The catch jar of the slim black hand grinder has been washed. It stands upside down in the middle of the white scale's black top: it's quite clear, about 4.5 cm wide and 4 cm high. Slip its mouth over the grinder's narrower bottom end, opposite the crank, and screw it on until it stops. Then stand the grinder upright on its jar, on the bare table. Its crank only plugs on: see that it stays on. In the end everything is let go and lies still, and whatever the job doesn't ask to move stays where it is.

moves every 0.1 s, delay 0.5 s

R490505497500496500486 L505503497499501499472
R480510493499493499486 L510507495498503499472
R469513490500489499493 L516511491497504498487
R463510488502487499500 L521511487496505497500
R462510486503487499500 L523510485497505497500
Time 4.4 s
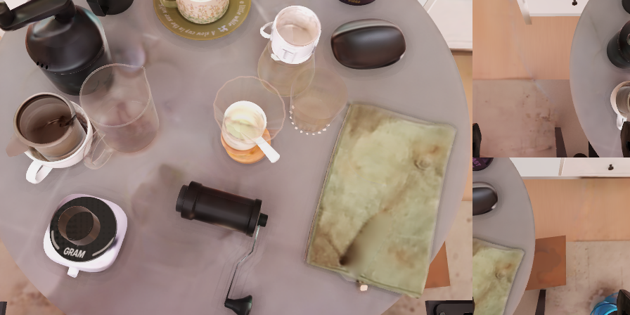C570 R607603316501588547600499498098 L385602319498588547600502500098

R472506490503491499500 L518506488499503497500
R472507490502492499500 L519507487498503497500
R469509490502491499500 L522509486497504497500
R464513487502489499500 L525512485496505497500
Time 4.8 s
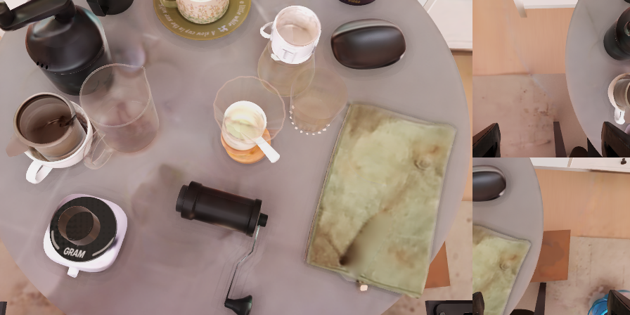C570 R600609314498590543600499507085 L388607318501590543600501496071

R473508490503492500500 L519508487497504497500
R474508490502492500500 L518508487497503498500
R470510490502491500500 L521510486497504498500
R464513488502489500500 L524513484496505498500
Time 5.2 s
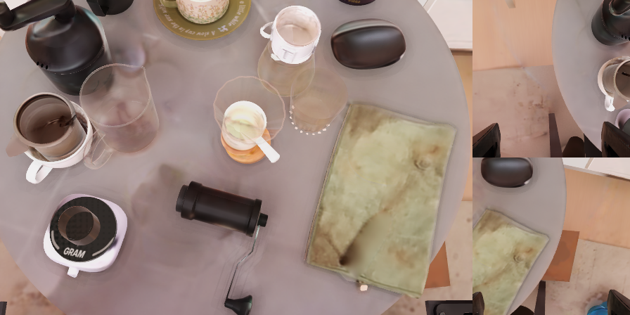C570 R589613310493590542598498521085 L394611314505592538600499491071

R473509490502492500500 L517509487497502498500
R474508490502493500500 L517508488497502499500
R470509490503491500500 L519510487497503500500
R464512487502489500500 L522513486496504500500
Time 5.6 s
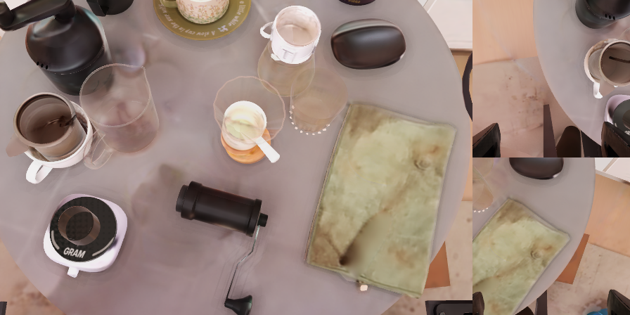C570 R578618307488591540594497534085 L401615310509594532599496484071

R473509490502492500500 L516509489
R473510491501493500500 L516508490498501500500
R469513491501491499500 L518509490498502500500
R464517489500489499500 L521512488498503501500
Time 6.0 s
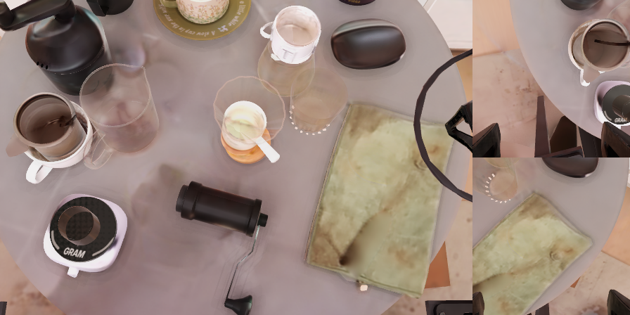C570 R568624304484591538589496546085 L408620305512596525597494478071

R473514491500492499500 L516509491
R473513491501492499500 L516510491498501501500
R468514490501490499500 L518510491498502501500
R463517488501488499500 L521513489497503502500
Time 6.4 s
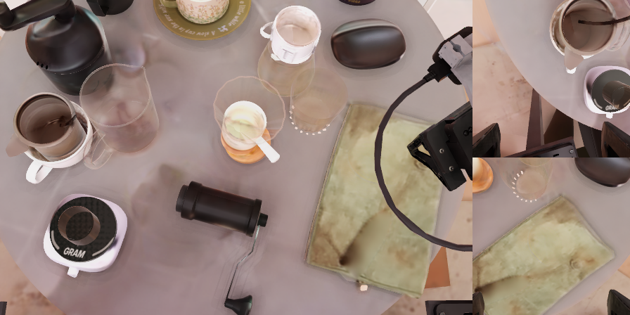C570 R557628300480591536582495557085 L415625300513598518596493473071

R472514490500491498500 L516511493498501502500
R473514490501491499500 L516513493497501502500
R468514490501490499500 L518514492497502503500
R463518487501488499500 L522517489497503503500
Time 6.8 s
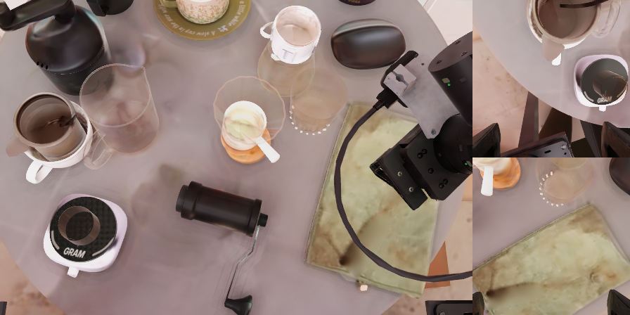C570 R545634297476591533573494568085 L423630295512598513594493467071

R472514490501490498500 L517513493498501503500
R472513489501490499500 L516512492498501503500
R468513489502488499500 L518514492498502504500
R461516487502486499500 L522517489497503504500
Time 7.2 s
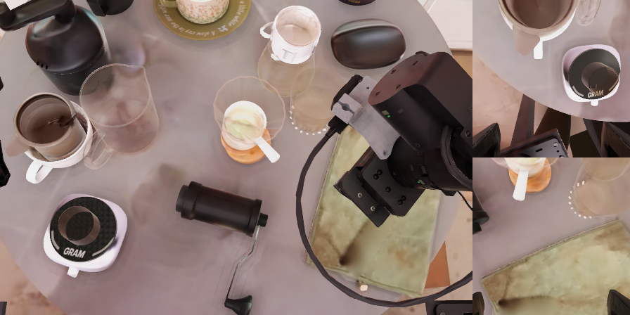C570 R537639294474592531565493576085 L428633292510599509593494463071

R469511490501488499500 L516513492498501504500
R468507491502488500500 L515512493499501503500
R464503492503488502500 L515511494500501503500
R460501491503487503500 L515512493499502504500
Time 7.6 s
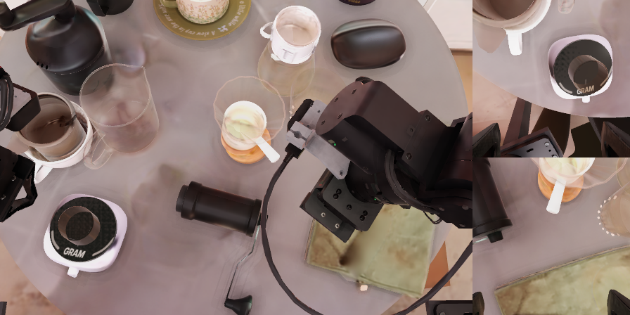C570 R527645291473592527556492583085 L434638288507600504591495458071

R465499492502489503500 L513511494499501504500
R468496494502490504500 L511509497500501502500
R475492496502493505500 L508504499
R477492496502494504500 L506503500
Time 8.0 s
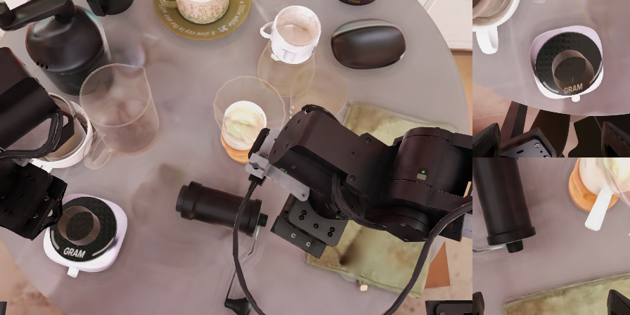C570 R519653288475594523545490589085 L440643284503600501589498454071

R477492496502494504500 L505503500501500501500
R476493496501494504500 L505504500
R477493496501494504500 L505504500501500502500
R477492496501495505500 L505503500
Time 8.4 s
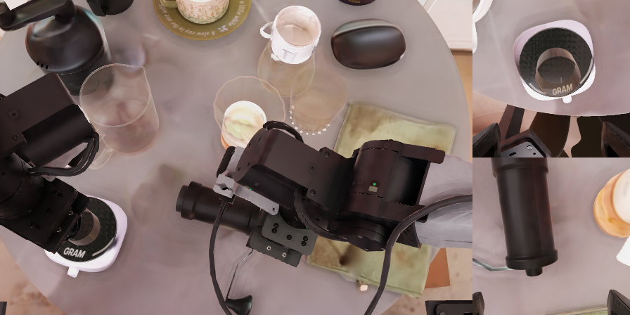C570 R511657286474594521536489593085 L445646282500600499587500451071

R477492495501494505500 L506503500501500501500
R478492495501494505500 L506502501
R480491496501495505500 L505501502
R482490496501496504500 L504500502
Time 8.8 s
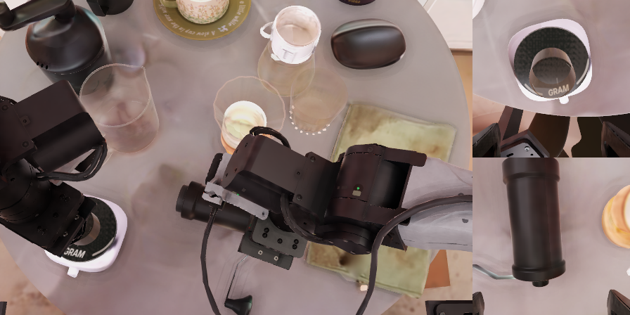C570 R509658285474594521533488594085 L446647281499600498587500450071

R484488497501497505500 L503499502
R484488497500497505500 L503499503
R486489498500498504500 L502499503
R485489497500498505500 L502499502
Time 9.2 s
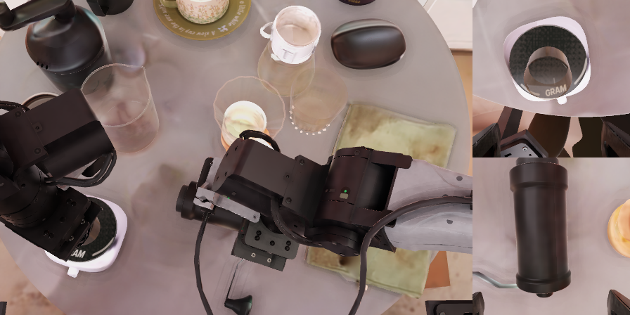C570 R507659285473594521530488595085 L447648280497600498586501450071

R489492497500498504500 L502499501
R494496498 L502499501
R496497499 L501499501
R497498500 L501499501
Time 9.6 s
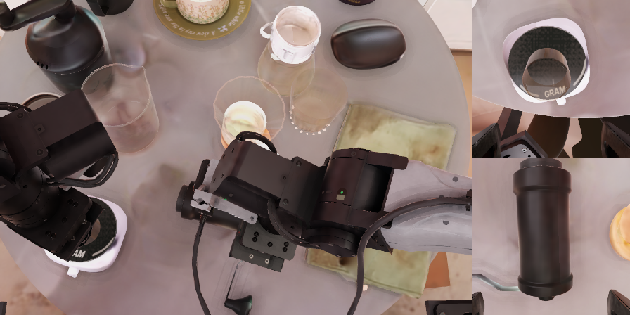C570 R506659285472594521529488595085 L447649280497600498587502450071

hold
hold
hold
hold
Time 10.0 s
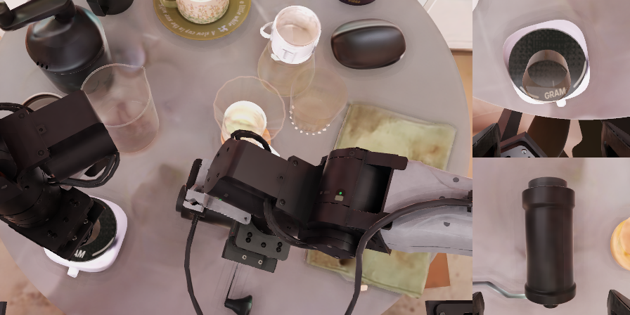C570 R503657284469593520528489595085 L447649280497600499587502450071

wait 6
R499507504 L499507503
R497513509 L498514506
R495525510 L496527504
R495532510 L491536500497501504500
R499531509499500497500 L489535497496502505500
R504530508499501496500 L489530496497502504500
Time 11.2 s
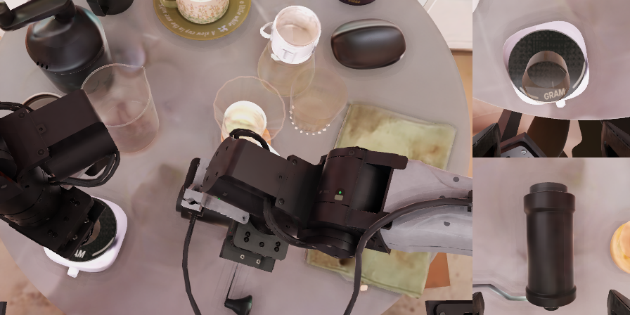C570 R502657284468593520528489595085 L448649281498600500587502450071

R506526507499501496500 L490526496497501503500
R508525506499501496500 L489523495497501504500
R509524506498502496500 L489521495497501504500
R510521505498502496500 L489519495497501503500
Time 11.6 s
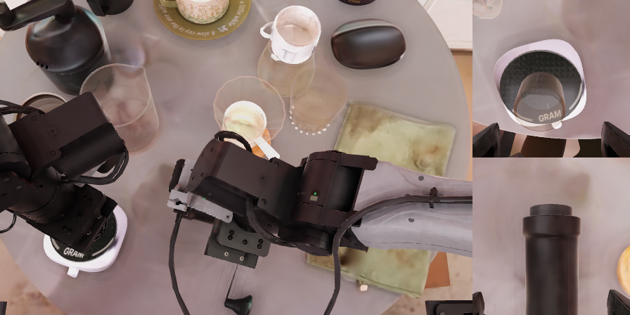C570 R497662286465591521526488596085 L450655283501600501587500450071

R512518504498502496500 L489515495498501503500
R512517504499502496500 L489514494497501503500
R511517505499502496500 L490514495497501503500
R511520505498502496500 L490516495497501503500
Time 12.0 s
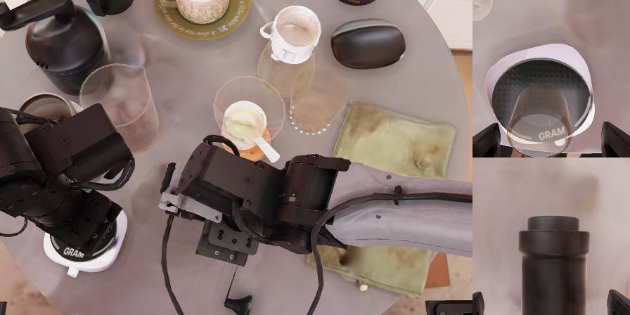C570 R493668287465591521525488596085 L450662283500600501587500450071

R511520505499502496500 L489516494497501504500
R512515504499502496500 L489513494497500504500
R514512504499502496500 L490510494498500503500
R514511504499502496500 L490508495498500503500
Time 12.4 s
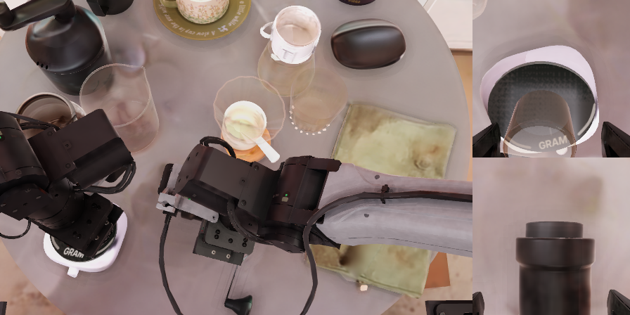C570 R493671288465591520525488596085 L450664283501600501587500450071

R514511503499502496500 L490508494498500503500
R514511504499502496500 L490507495498500503500
R512509503499502497500 L490507495498500503500
R507506502 L492505496
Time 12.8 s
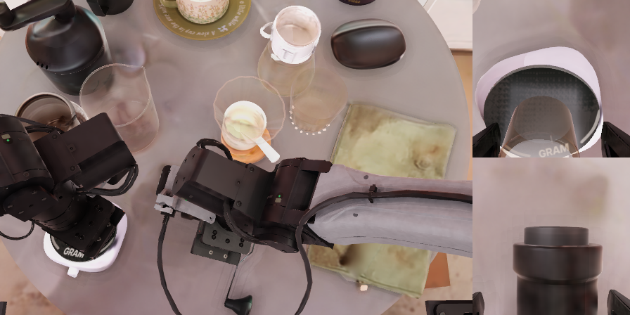C570 R492673288465592520525488596085 L450666283500600501586500450071

R504503501 L495503498
L497501499
hold
hold
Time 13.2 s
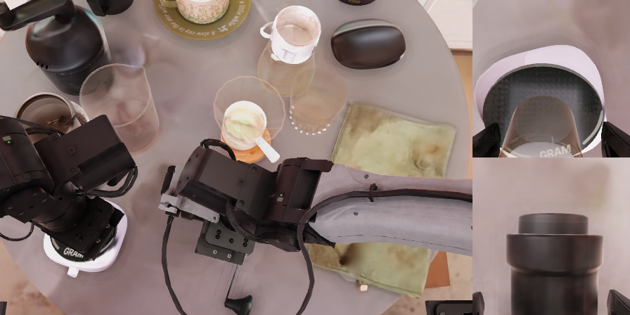C570 R495675289468593520526488596085 L449668283499600500586501450071

hold
hold
R500499500500500500460 L500500500500501500460
R499499500500500500460 L500500500500501500460
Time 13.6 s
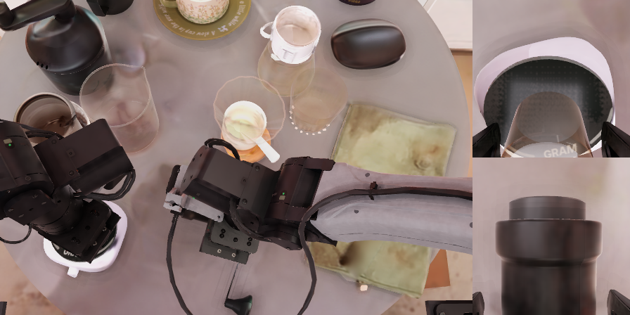C570 R496675289469593520526488596085 L448668282497600499587502450071

R499499500500500500460 L500500500500500500460
R499499499500500500460 L500500500500500500460
R499499499500500500460 L500500500500500500460
R499499500500500500460 L500499500500500500460
hold
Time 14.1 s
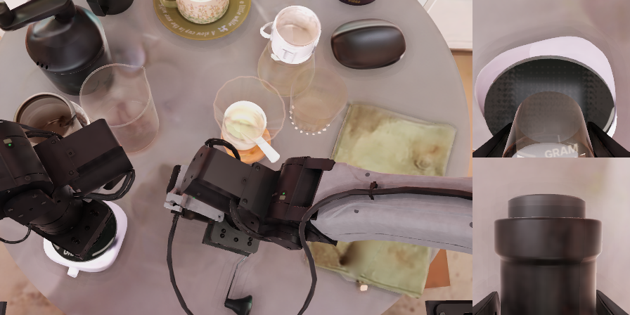C570 R496676289469593520526488596051 L447668282497600499586502449047

hold
R499497500 L500494500
R499496499 L501489500500499498490
R499488500501499501490 L506482501503496493490
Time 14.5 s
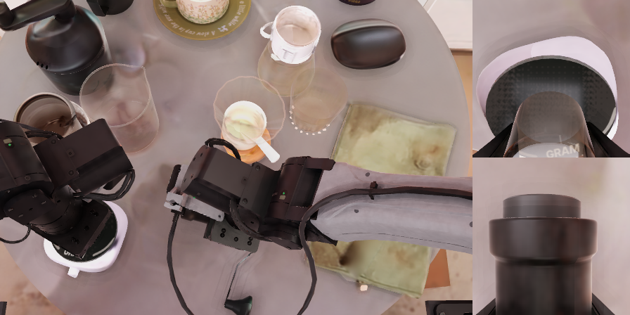C570 R496676289469593520526488596051 L447668282497600499586502449047

R500480501502498501490 L513475503507493487490
R500466502505496503490 L517472503509490482490
R500452503508493504490 L518475501509488480490
R498441505511491507490 L516479499507487479490
R492430510514489511490 L516480497505486479490
R491431511516489512490 L516480496504487478490
R493437511517488512490 L517480496502487478490
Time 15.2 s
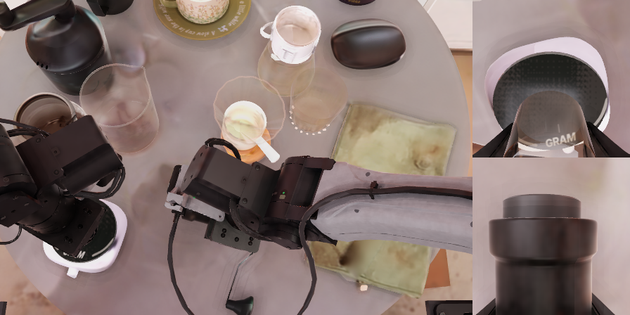C570 R497675289471594519526488596051 L448664283504600503588498452047

R495447511518488511490 L516480495501488477490
R499454510519488509490 L517480495500489476490
R503461509519488507490 L516480494499490476490
R505464508519489506490 L517480494498490476490
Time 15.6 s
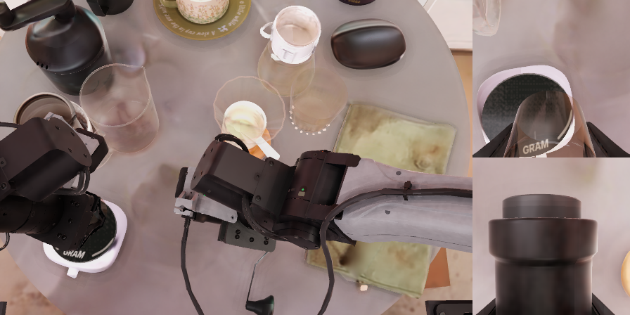C570 R500667288471593521517483597051 L453656285526595517591482462047

R504463508520489507490 L517480493497492476490
R503461508520489507490 L517481493497492475490
R503461507520489506490 L518483494496494475490
R504461506520489506490 L520485495495495475490
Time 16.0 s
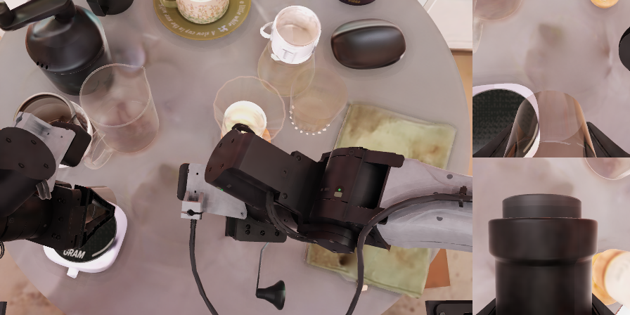C570 R500657290462588530507471595051 L457650286546585527587461471047

R504462506521490506490 L522488495494496475490
R504461506521490506490 L523490494493497476490
R505461506521491505490 L523491494492498476490
R505461505521491504490 L524491495492499476490
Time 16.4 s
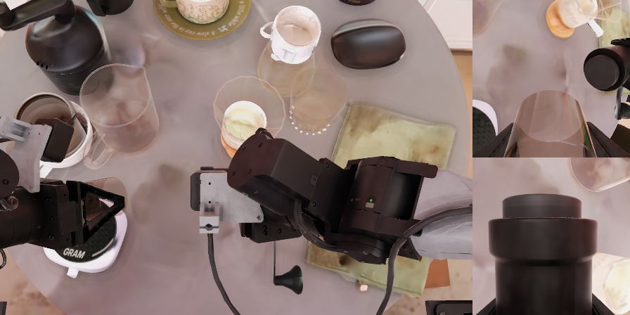C570 R502653292457582538497457590051 L463643286565568534576439477047

R505461505522492504490 L524495495491501477490
R505461505522492505490 L523497494491502478490
R506461504522492504490 L523498493490504478490
R506462504521493503490 L523499493490505480490
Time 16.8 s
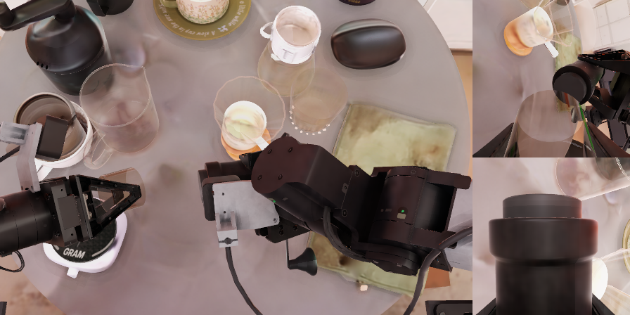C570 R504648294452575545488443581051 L470637287580546539556419481047

R504466503517495504490 L517503493491505487490
R503468502515497504490 L515504492492505490490
R502469501513497504490 L515500493494505490490
R502469501512498505490 L515500493494505491490
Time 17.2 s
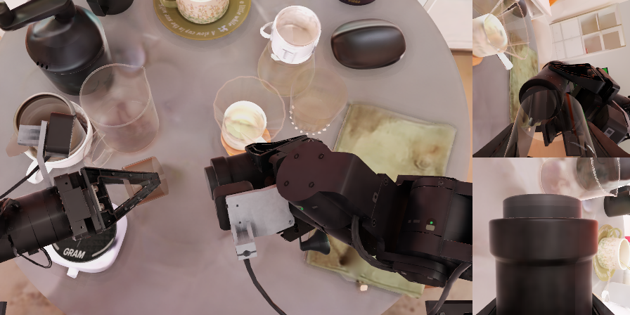C570 R507644296448567553481430569051 L478632289589520540529406483047

R501469501512498506490 L514502494494505493490
R501470501510499506490 L511500493496505494490
R501472500509499506490 L512499494497505496490
R501472500508499506490 L513498494497505497490
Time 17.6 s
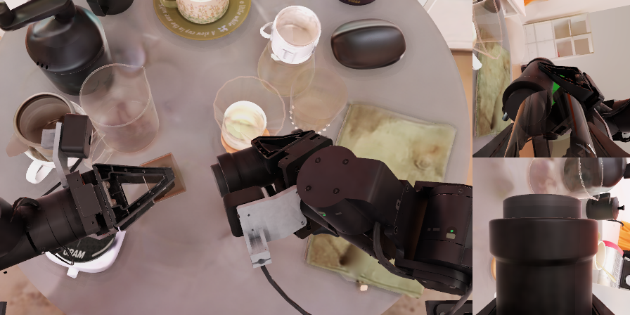C570 R509640297446561558474422557051 L483630289592504538510401488047

R501472500508499507490 L514496495498505496490
R500472500507500507490 L514491495499505495490
R500473500506500507490 L513489495499505496490
R500474500506501507490 L511488494499504496490
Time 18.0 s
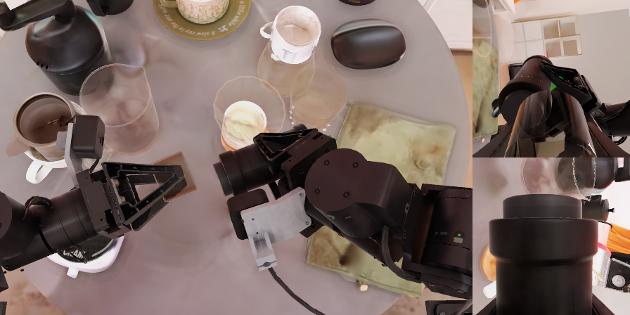C570 R509639297445558560472419552051 L485631290593501537504401491047

R500474499505501507490 L511489494500504496490
R500474499505501507490 L510490494500504497490
R499478500504500506490 L509490495500504497490
R499487501503500504490 L507491496500503497490
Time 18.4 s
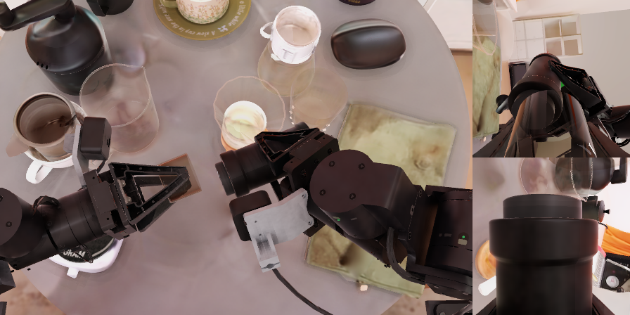C570 R509638297444556561471418549051 L487633290593501537504400492047

R499495500 L505496496
L503498497
hold
hold
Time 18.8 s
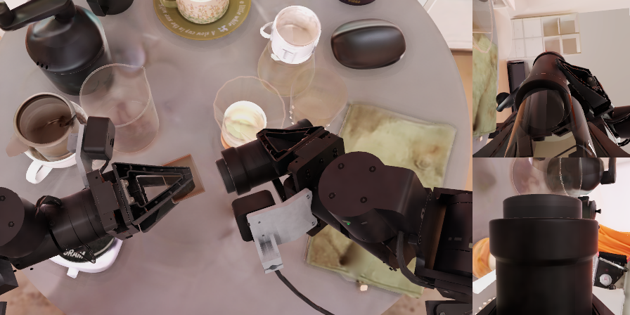C570 R509634297443552563474416547051 L488631289593500536503400492047

hold
hold
L502500501
L504501501
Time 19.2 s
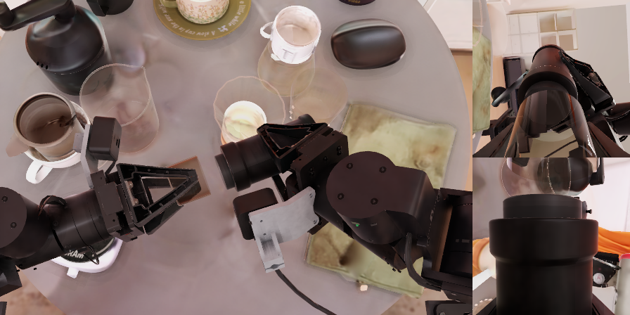C570 R509632297442550564476414545051 L489630288594499533501400493047

L508503501
L510505502
L507504502
L506503504
L506501505
L505501505
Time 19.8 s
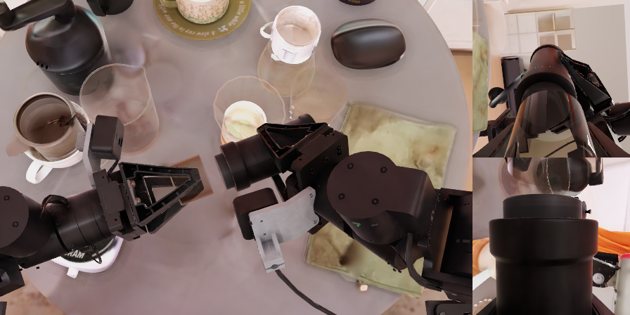C570 R509631297441550564476414545051 L491630288594498533500400492047

L505501504
L506501504
L505500503
L504501503
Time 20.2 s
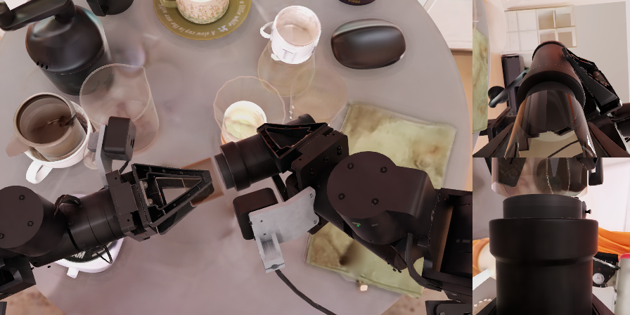C570 R509631297441550564476414545051 L493631288595498532500400493047

L505500502
L504500501
R498500499 L504500501
R498500499 L503500500
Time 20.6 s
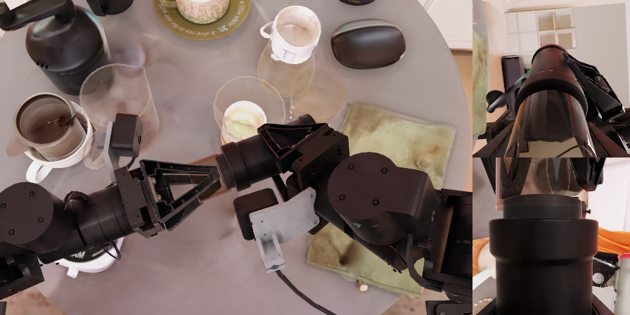C570 R509631297442549564476414545051 L495631289594498533500400493047

R498500499 L503500500
R498500498 L503500500
R498500498 L503500500
R498500498 L503500500
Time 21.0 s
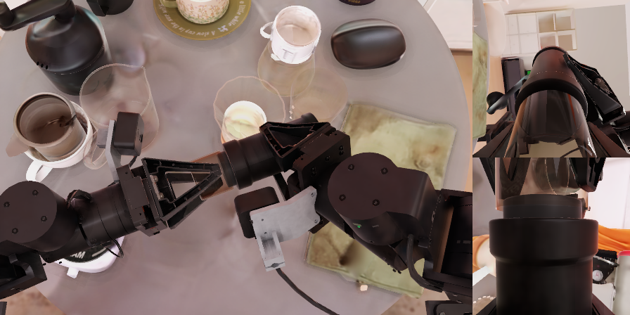C570 R510631298443549566477414544051 L496631290594498534500400493047

R497500498 L503499500
R497499498 L502499500
R497499498 L502499499
R497499498 L502498499
R497499497 L502499499
R497499497 L502498499
R497499497 L502499499
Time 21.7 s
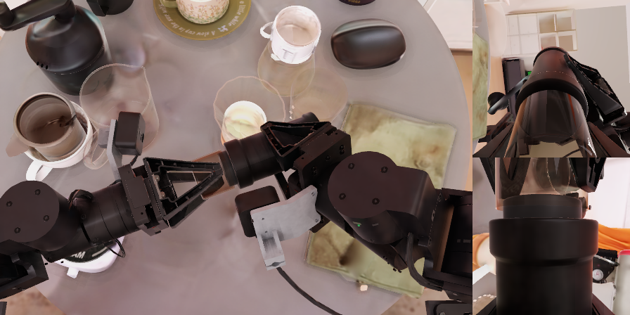C570 R510632298443550566476414545051 L496631290594498534501400493047

R496499497 L502498499517500505490
R496499497 L502498499533499511490
R496499497 L501498499546498517490
R496498497 L501498498553498520490
R496498497 L500497498546498517490
R498499499 L500498499537499514490
L499498499524500509490
L499498499515500505490
L499498499509501502490
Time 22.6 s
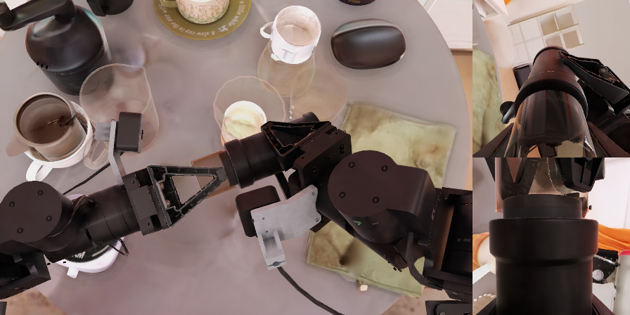C570 R510632298442550565476414545051 L496631290594498534513409460047

L499498499505501501490
L499498499504501501490
L499498499503501501490
L499498498503501500490
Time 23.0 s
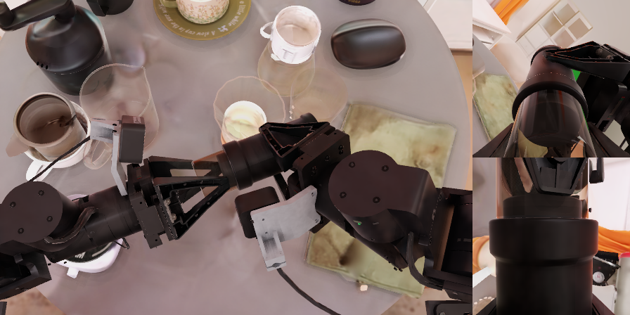C570 R510632298442550565476414545051 L496631290594498535522425438047

L499498498
L499498499
L500498498
L500498499
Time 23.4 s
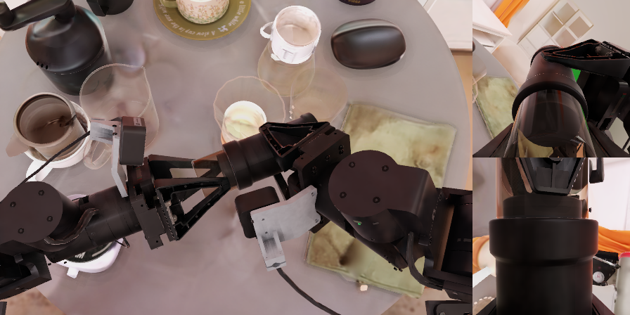C570 R510632298442550565476414545051 L496631290594498535523427435047

L500499499
hold
hold
hold
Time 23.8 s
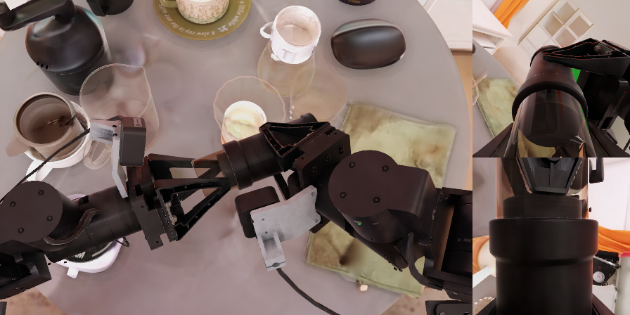C570 R510632298442550565476414545051 L496630290594498535523428434047

L500500498514500506490
L500499498528499511490
L500499498544498517490
L500499498555497521490
L500499498561496523490
L500499498564496525490
L500499497566496525490
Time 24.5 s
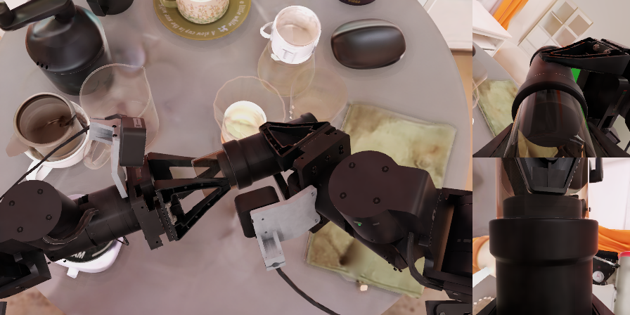C570 R510631298442549565477414545051 L496630290594498535525436427047

L501499497566496525490
L501499497567496526490
L501499496567497526490
L501499496563497524490
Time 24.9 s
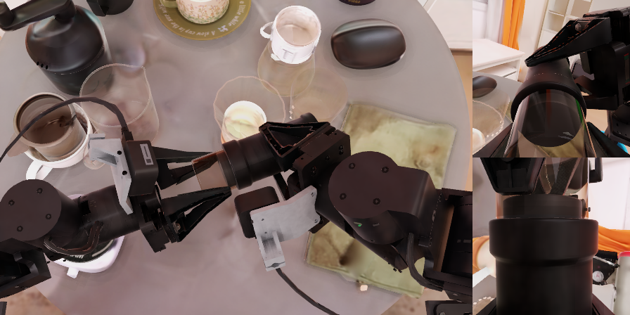C570 R510631298442549565477414545051 L496630290593497535534482408047

L501500495558498523490
R500504498497500500490 L502502494553499522490
R500505497495500500490 L502504493547499520490
R501506497494501501490 L502505494537499517490
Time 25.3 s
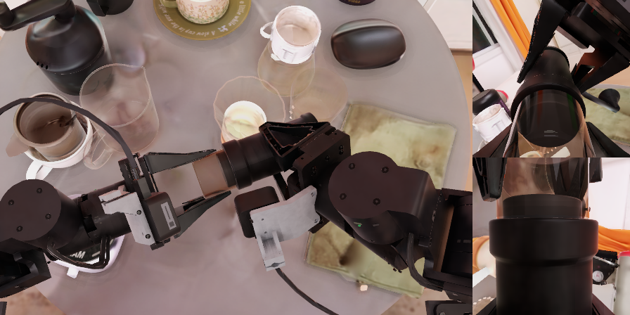C570 R510631298442549565477414545051 L496629290593496537534547419047

R500506498494501501490 L502505494531500515490
R500506498494501502490 L502505494527500513490
R500506498495501502490 L502504494525500512490
R500505499496501501490 L502504494524500511490
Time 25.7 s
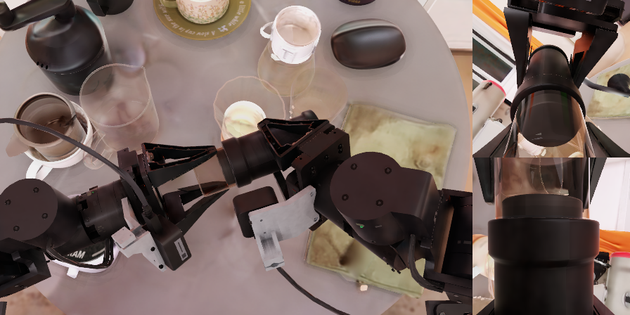C570 R509630298442547567476412540051 L496628290593493537528577443047

R500504499497500501490 L502503494522500510490
R500502500 L502503495520500509490
L501502495518500508490
L501501496516500507490
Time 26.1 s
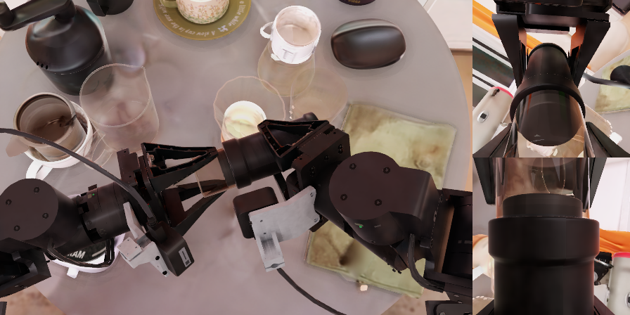C570 R509630298442548566476413543051 L496629290593494536525584452047

L501501496514500506490
L501500496512501505490
R499499502 L501500496510501504490
R499499502 L501500496509501504490
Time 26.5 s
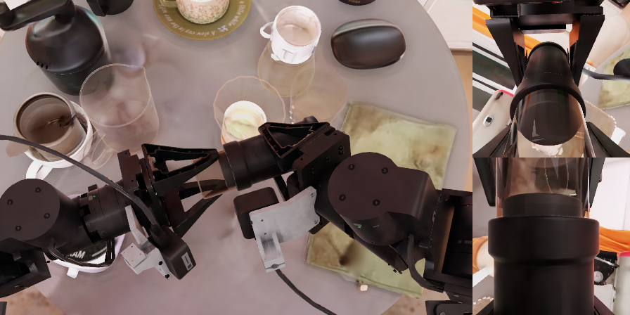C570 R510631298442549565477414545051 L497629290593494536522588458047

R499499502 L501500496509501504490
R499498502 L501500496508501503490
R499498502 L501500496508501503490
R499498502 L501500496508501503490
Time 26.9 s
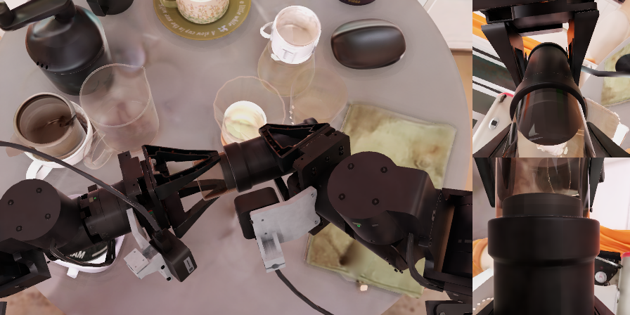C570 R510631297442550564477415547051 L497629290593495536520590462047

R499498502 L501500496507501503490
R499498502 L501500497507501503490
R499498502 L501500497507501503490
R499498502 L501500496507501503524
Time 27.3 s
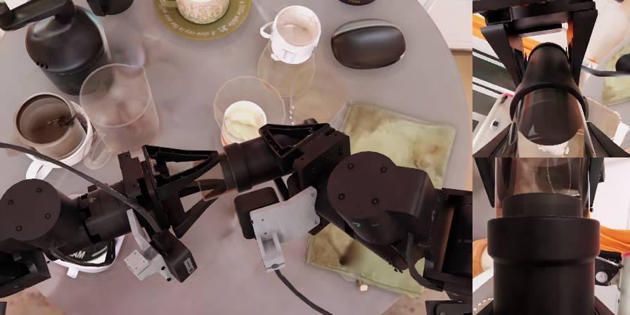C570 R510632297442550564477415547051 L497629289593495536519591463047

R499498502 L501500497507501503524
R499498502503500499490 L501500497506501502520
R506491510509503498490 L497500506498497499500
R508489513510505497490 L496500509494495498500
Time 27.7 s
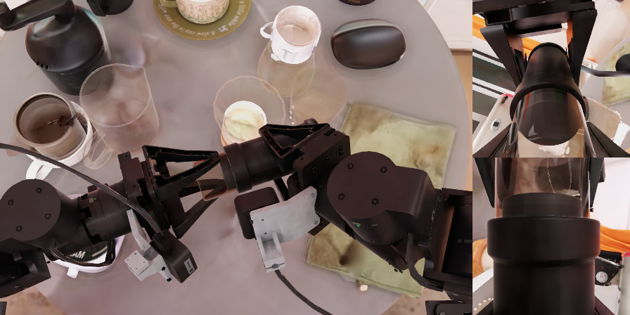C570 R510632297442551564478415547051 L497629289593495536519591464047

R509490512510505497490 L496500509493496497500
R509491511509505497490 L489500505493496497500
R508492510507505498490 L482501500494497498500
R506494507506504497490 L469502493495497498500
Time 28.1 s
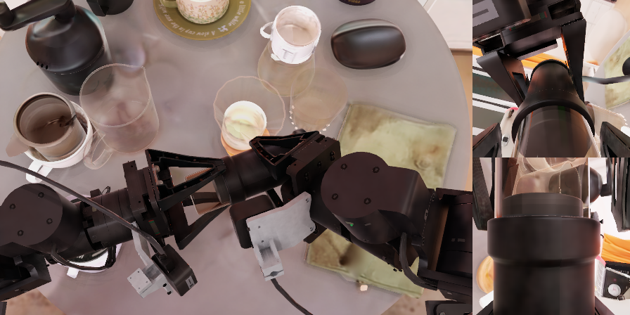C570 R507634294438554557477418552051 L498630286595495530513596475069

R504495504505503495490 L459506490495498500500
R502496502504502494490 L460508490495498500500
R499497500504501491490 L459508490496498501500
R497499499504501489490 L459510489495498502500
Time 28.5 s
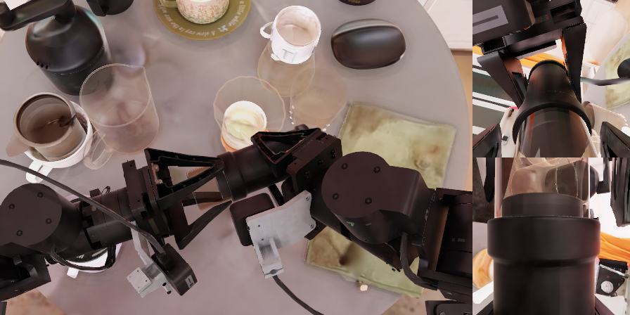C570 R508633296440552560475416548051 L497629286595494531514595474070

R496503499505501486490 L456509488496499501500
R497506500504501489490 L469507492496499500500
R498509501505501485490 L473510492496500501500
R498509501507501480490 L474513491495500503500
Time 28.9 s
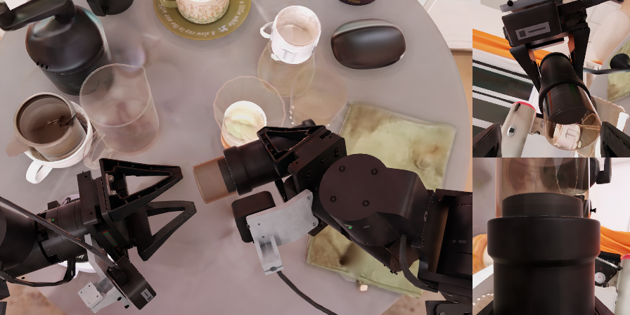C570 R510632297445553565471415544051 L486627282594492532517595473070

R496509500509501477490 L479512493496500502500
R496509500510501476490 L489508496496501500500
R498508501511500476490 L496514499495501502500
R499507503512500476490 L498519500494501504500
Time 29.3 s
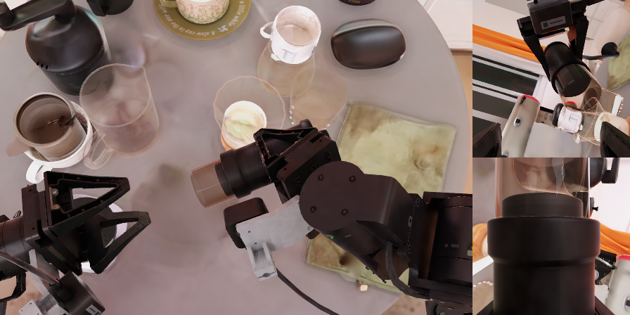C570 R509632296451556567461417540051 L474625279594491534518595474070

R500508503513500475490 L498519500494500504500
R500509503514499475490 L498519501495500504500
R500512502514498474490 L498514501496500502500
R502514502515498473490 L499507500
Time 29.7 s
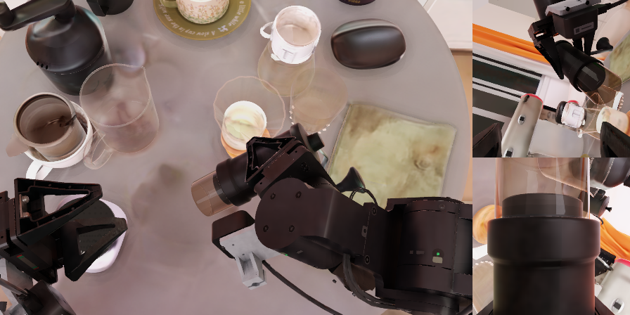C570 R508634295464561570442426534051 L468623277594489534520595475070

R502515502515498473490 L500503500
R502515503515498473490
R502514503516497473490
R502514503516497473490
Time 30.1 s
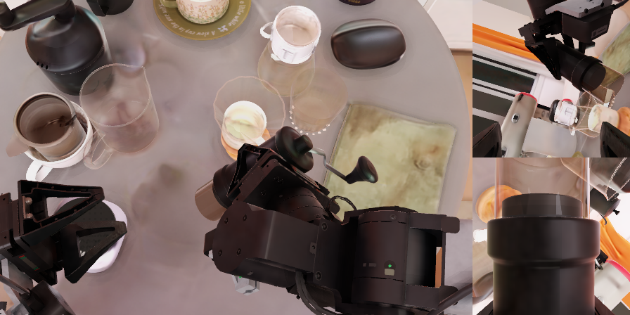C570 R507636294478560576423441524051 L468627277594493534517594472070

R503514502517496472490
R503513502517496472490
R504513502517496472490
R503513503517496472490
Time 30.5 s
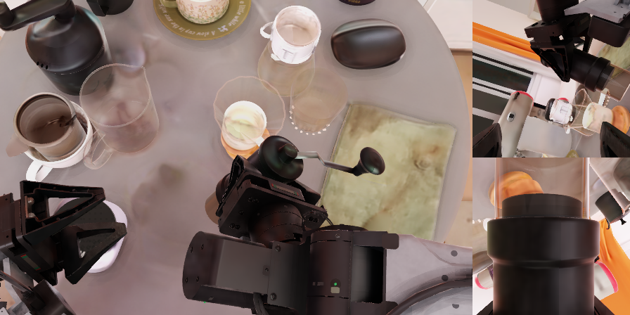C570 R507640294487557581411457516051 L468628277594494534517594470070

R504517503514497478490
R504518503512498483490
R505518503510499487490
R508518503508499488490
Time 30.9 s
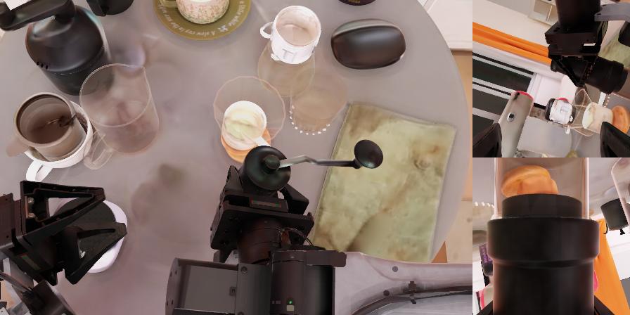C570 R506645293496548588402481506051 L468628277594493534517594470070

R510519502507500489490
R513520502506500488490
R514523502506500488490
R514523501505500489490
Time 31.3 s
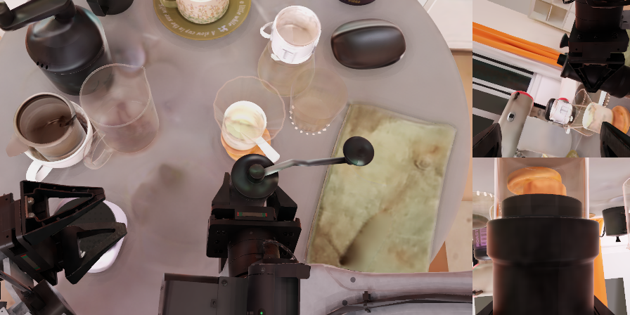C570 R505648293498542591400493502051 L468628277594493534517594470070

R515521501505500489490
R514520501505501489490
R514520501505501489490
R514519501505501489490
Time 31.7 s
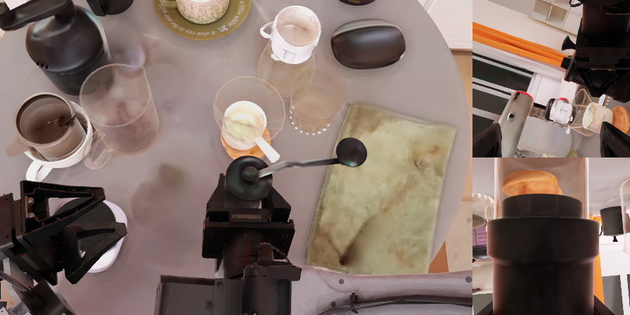C570 R503650294498540591400493501051 L468628277594493534517594470070

R514515501505501490490
R514513501505501491490
R513512501505501491490
R514512502505501491490
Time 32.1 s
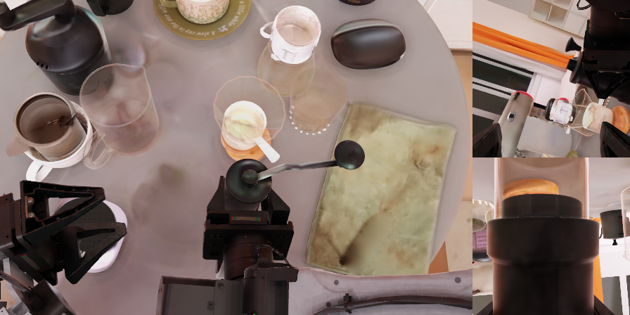C570 R504653294498540592400494500051 L468628277594493534517594470070

R514513502505501491490
R513511501504500492490
R508506501503500495490
R504502501502500497490
R502502500
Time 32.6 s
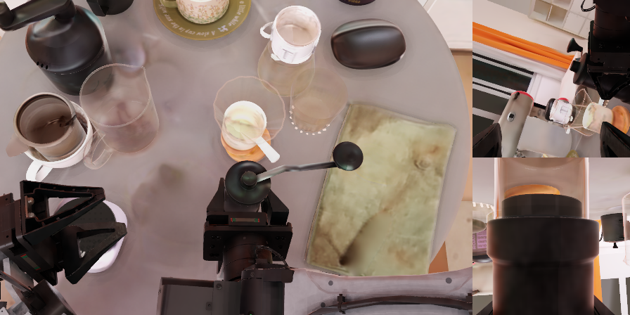C570 R504654294499540592400496500051 L468628277594493534517594470070

hold
R501502500
R500502500
R500502500
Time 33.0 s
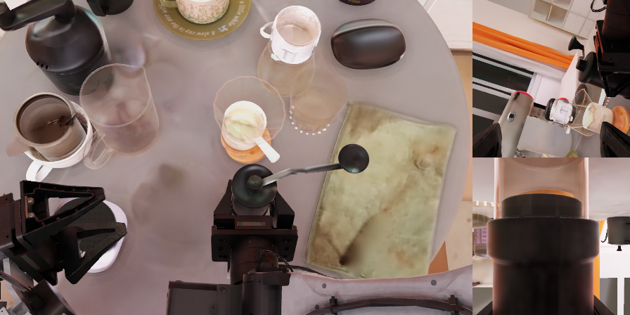C570 R507657294501536593400501501051 L468628277594493534517594470070

R500502500
R500502500
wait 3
R500502500499500500531
R500502500499500500531
R501502500499500499524
R500503499
R500503499
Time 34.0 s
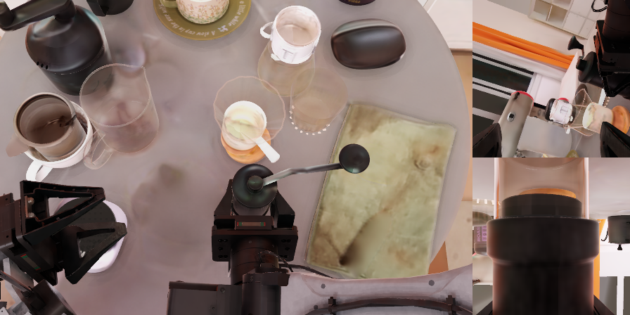C570 R507657294501536593400502501051 L468628277594493534517594470070

R500503499
R499501495
R500499491
R497494482498500503500
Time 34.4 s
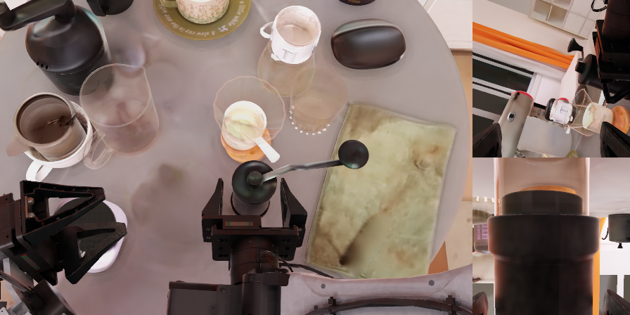C570 R507656294502535594400502501080 L468628277594493534517594470070

R493488475498500506500
R489488481499501510500
R488490482499502512500
R492491483499502510500
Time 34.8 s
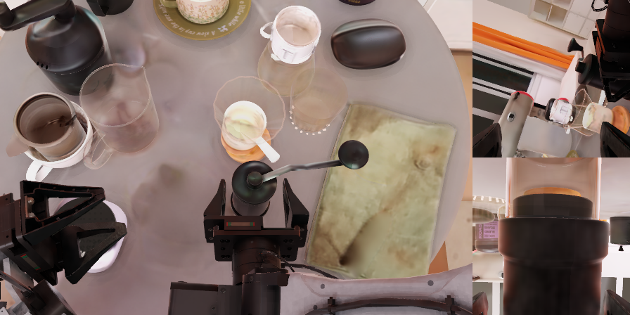C570 R509657293503535594400508501080 L468628277594493534517594470070

R492491481499501509500
R491491483498501510500
R491492487498502509500
R492494491498502508500
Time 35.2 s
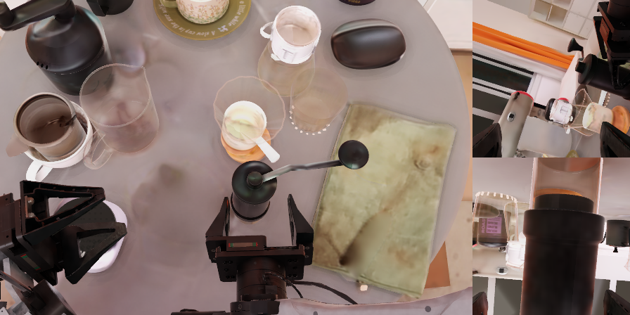C570 R509654287503535594401510500080 L468628277594493534517594470070

R493496491498502508500
R494495490498501507500
R493494489498501506500
R493494489498501506500
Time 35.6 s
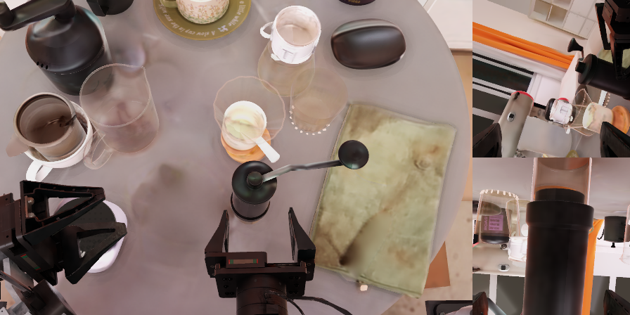C570 R508652282503535594400509499080 L468628277594493534517594470070

R493496491498501506500
R494497493498501506500
R494497495498501506500
R494497496498501505500
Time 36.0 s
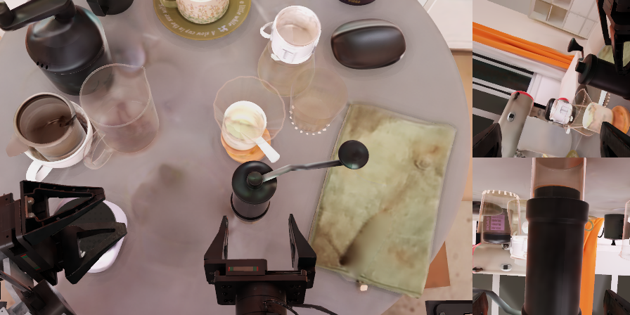C570 R508651280503535594400508500080 L468628277594493534517594470070

R494497497498501505500
R494497497499501504500
R494497497499500504500
R496498497499500503500
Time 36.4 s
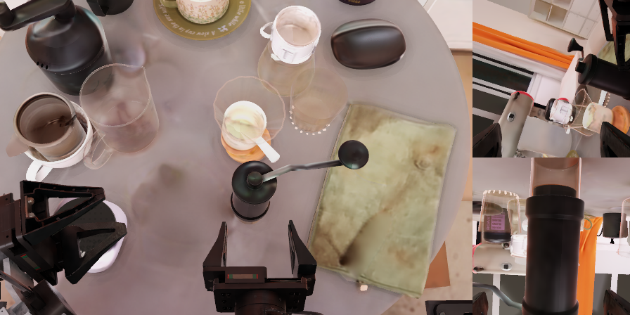C570 R508651279502535594400506500080 L468628277594493534517594470070

R497499498
R497499499
hold
hold
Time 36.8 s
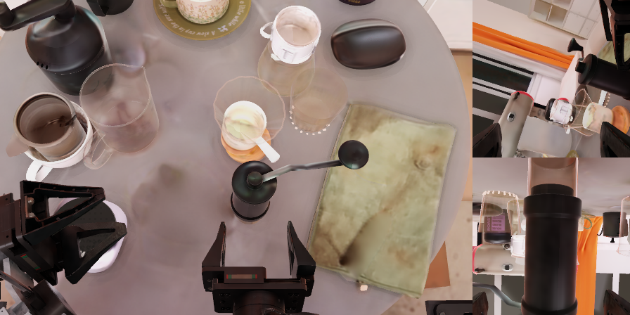C570 R507650278502535594400505501080 L468628277594493534517594470070

hold
hold
hold
hold
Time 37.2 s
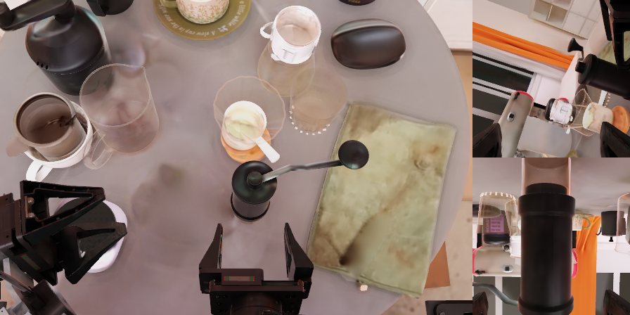C570 R506650278502536593400503501080 L468628277594493534517594470070

hold
hold
hold
hold
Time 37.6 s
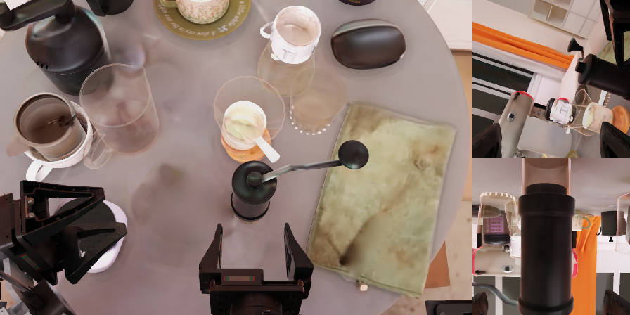C570 R506650278502536593400503501080 L468628277594493534517594470070

hold
hold
hold
hold
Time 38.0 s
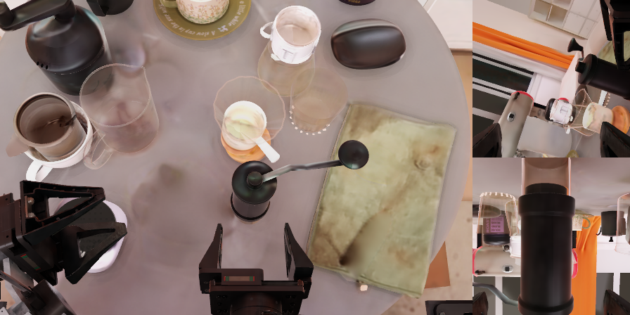C570 R506650278502536593400503501080 L468628277594493534517594470070

done
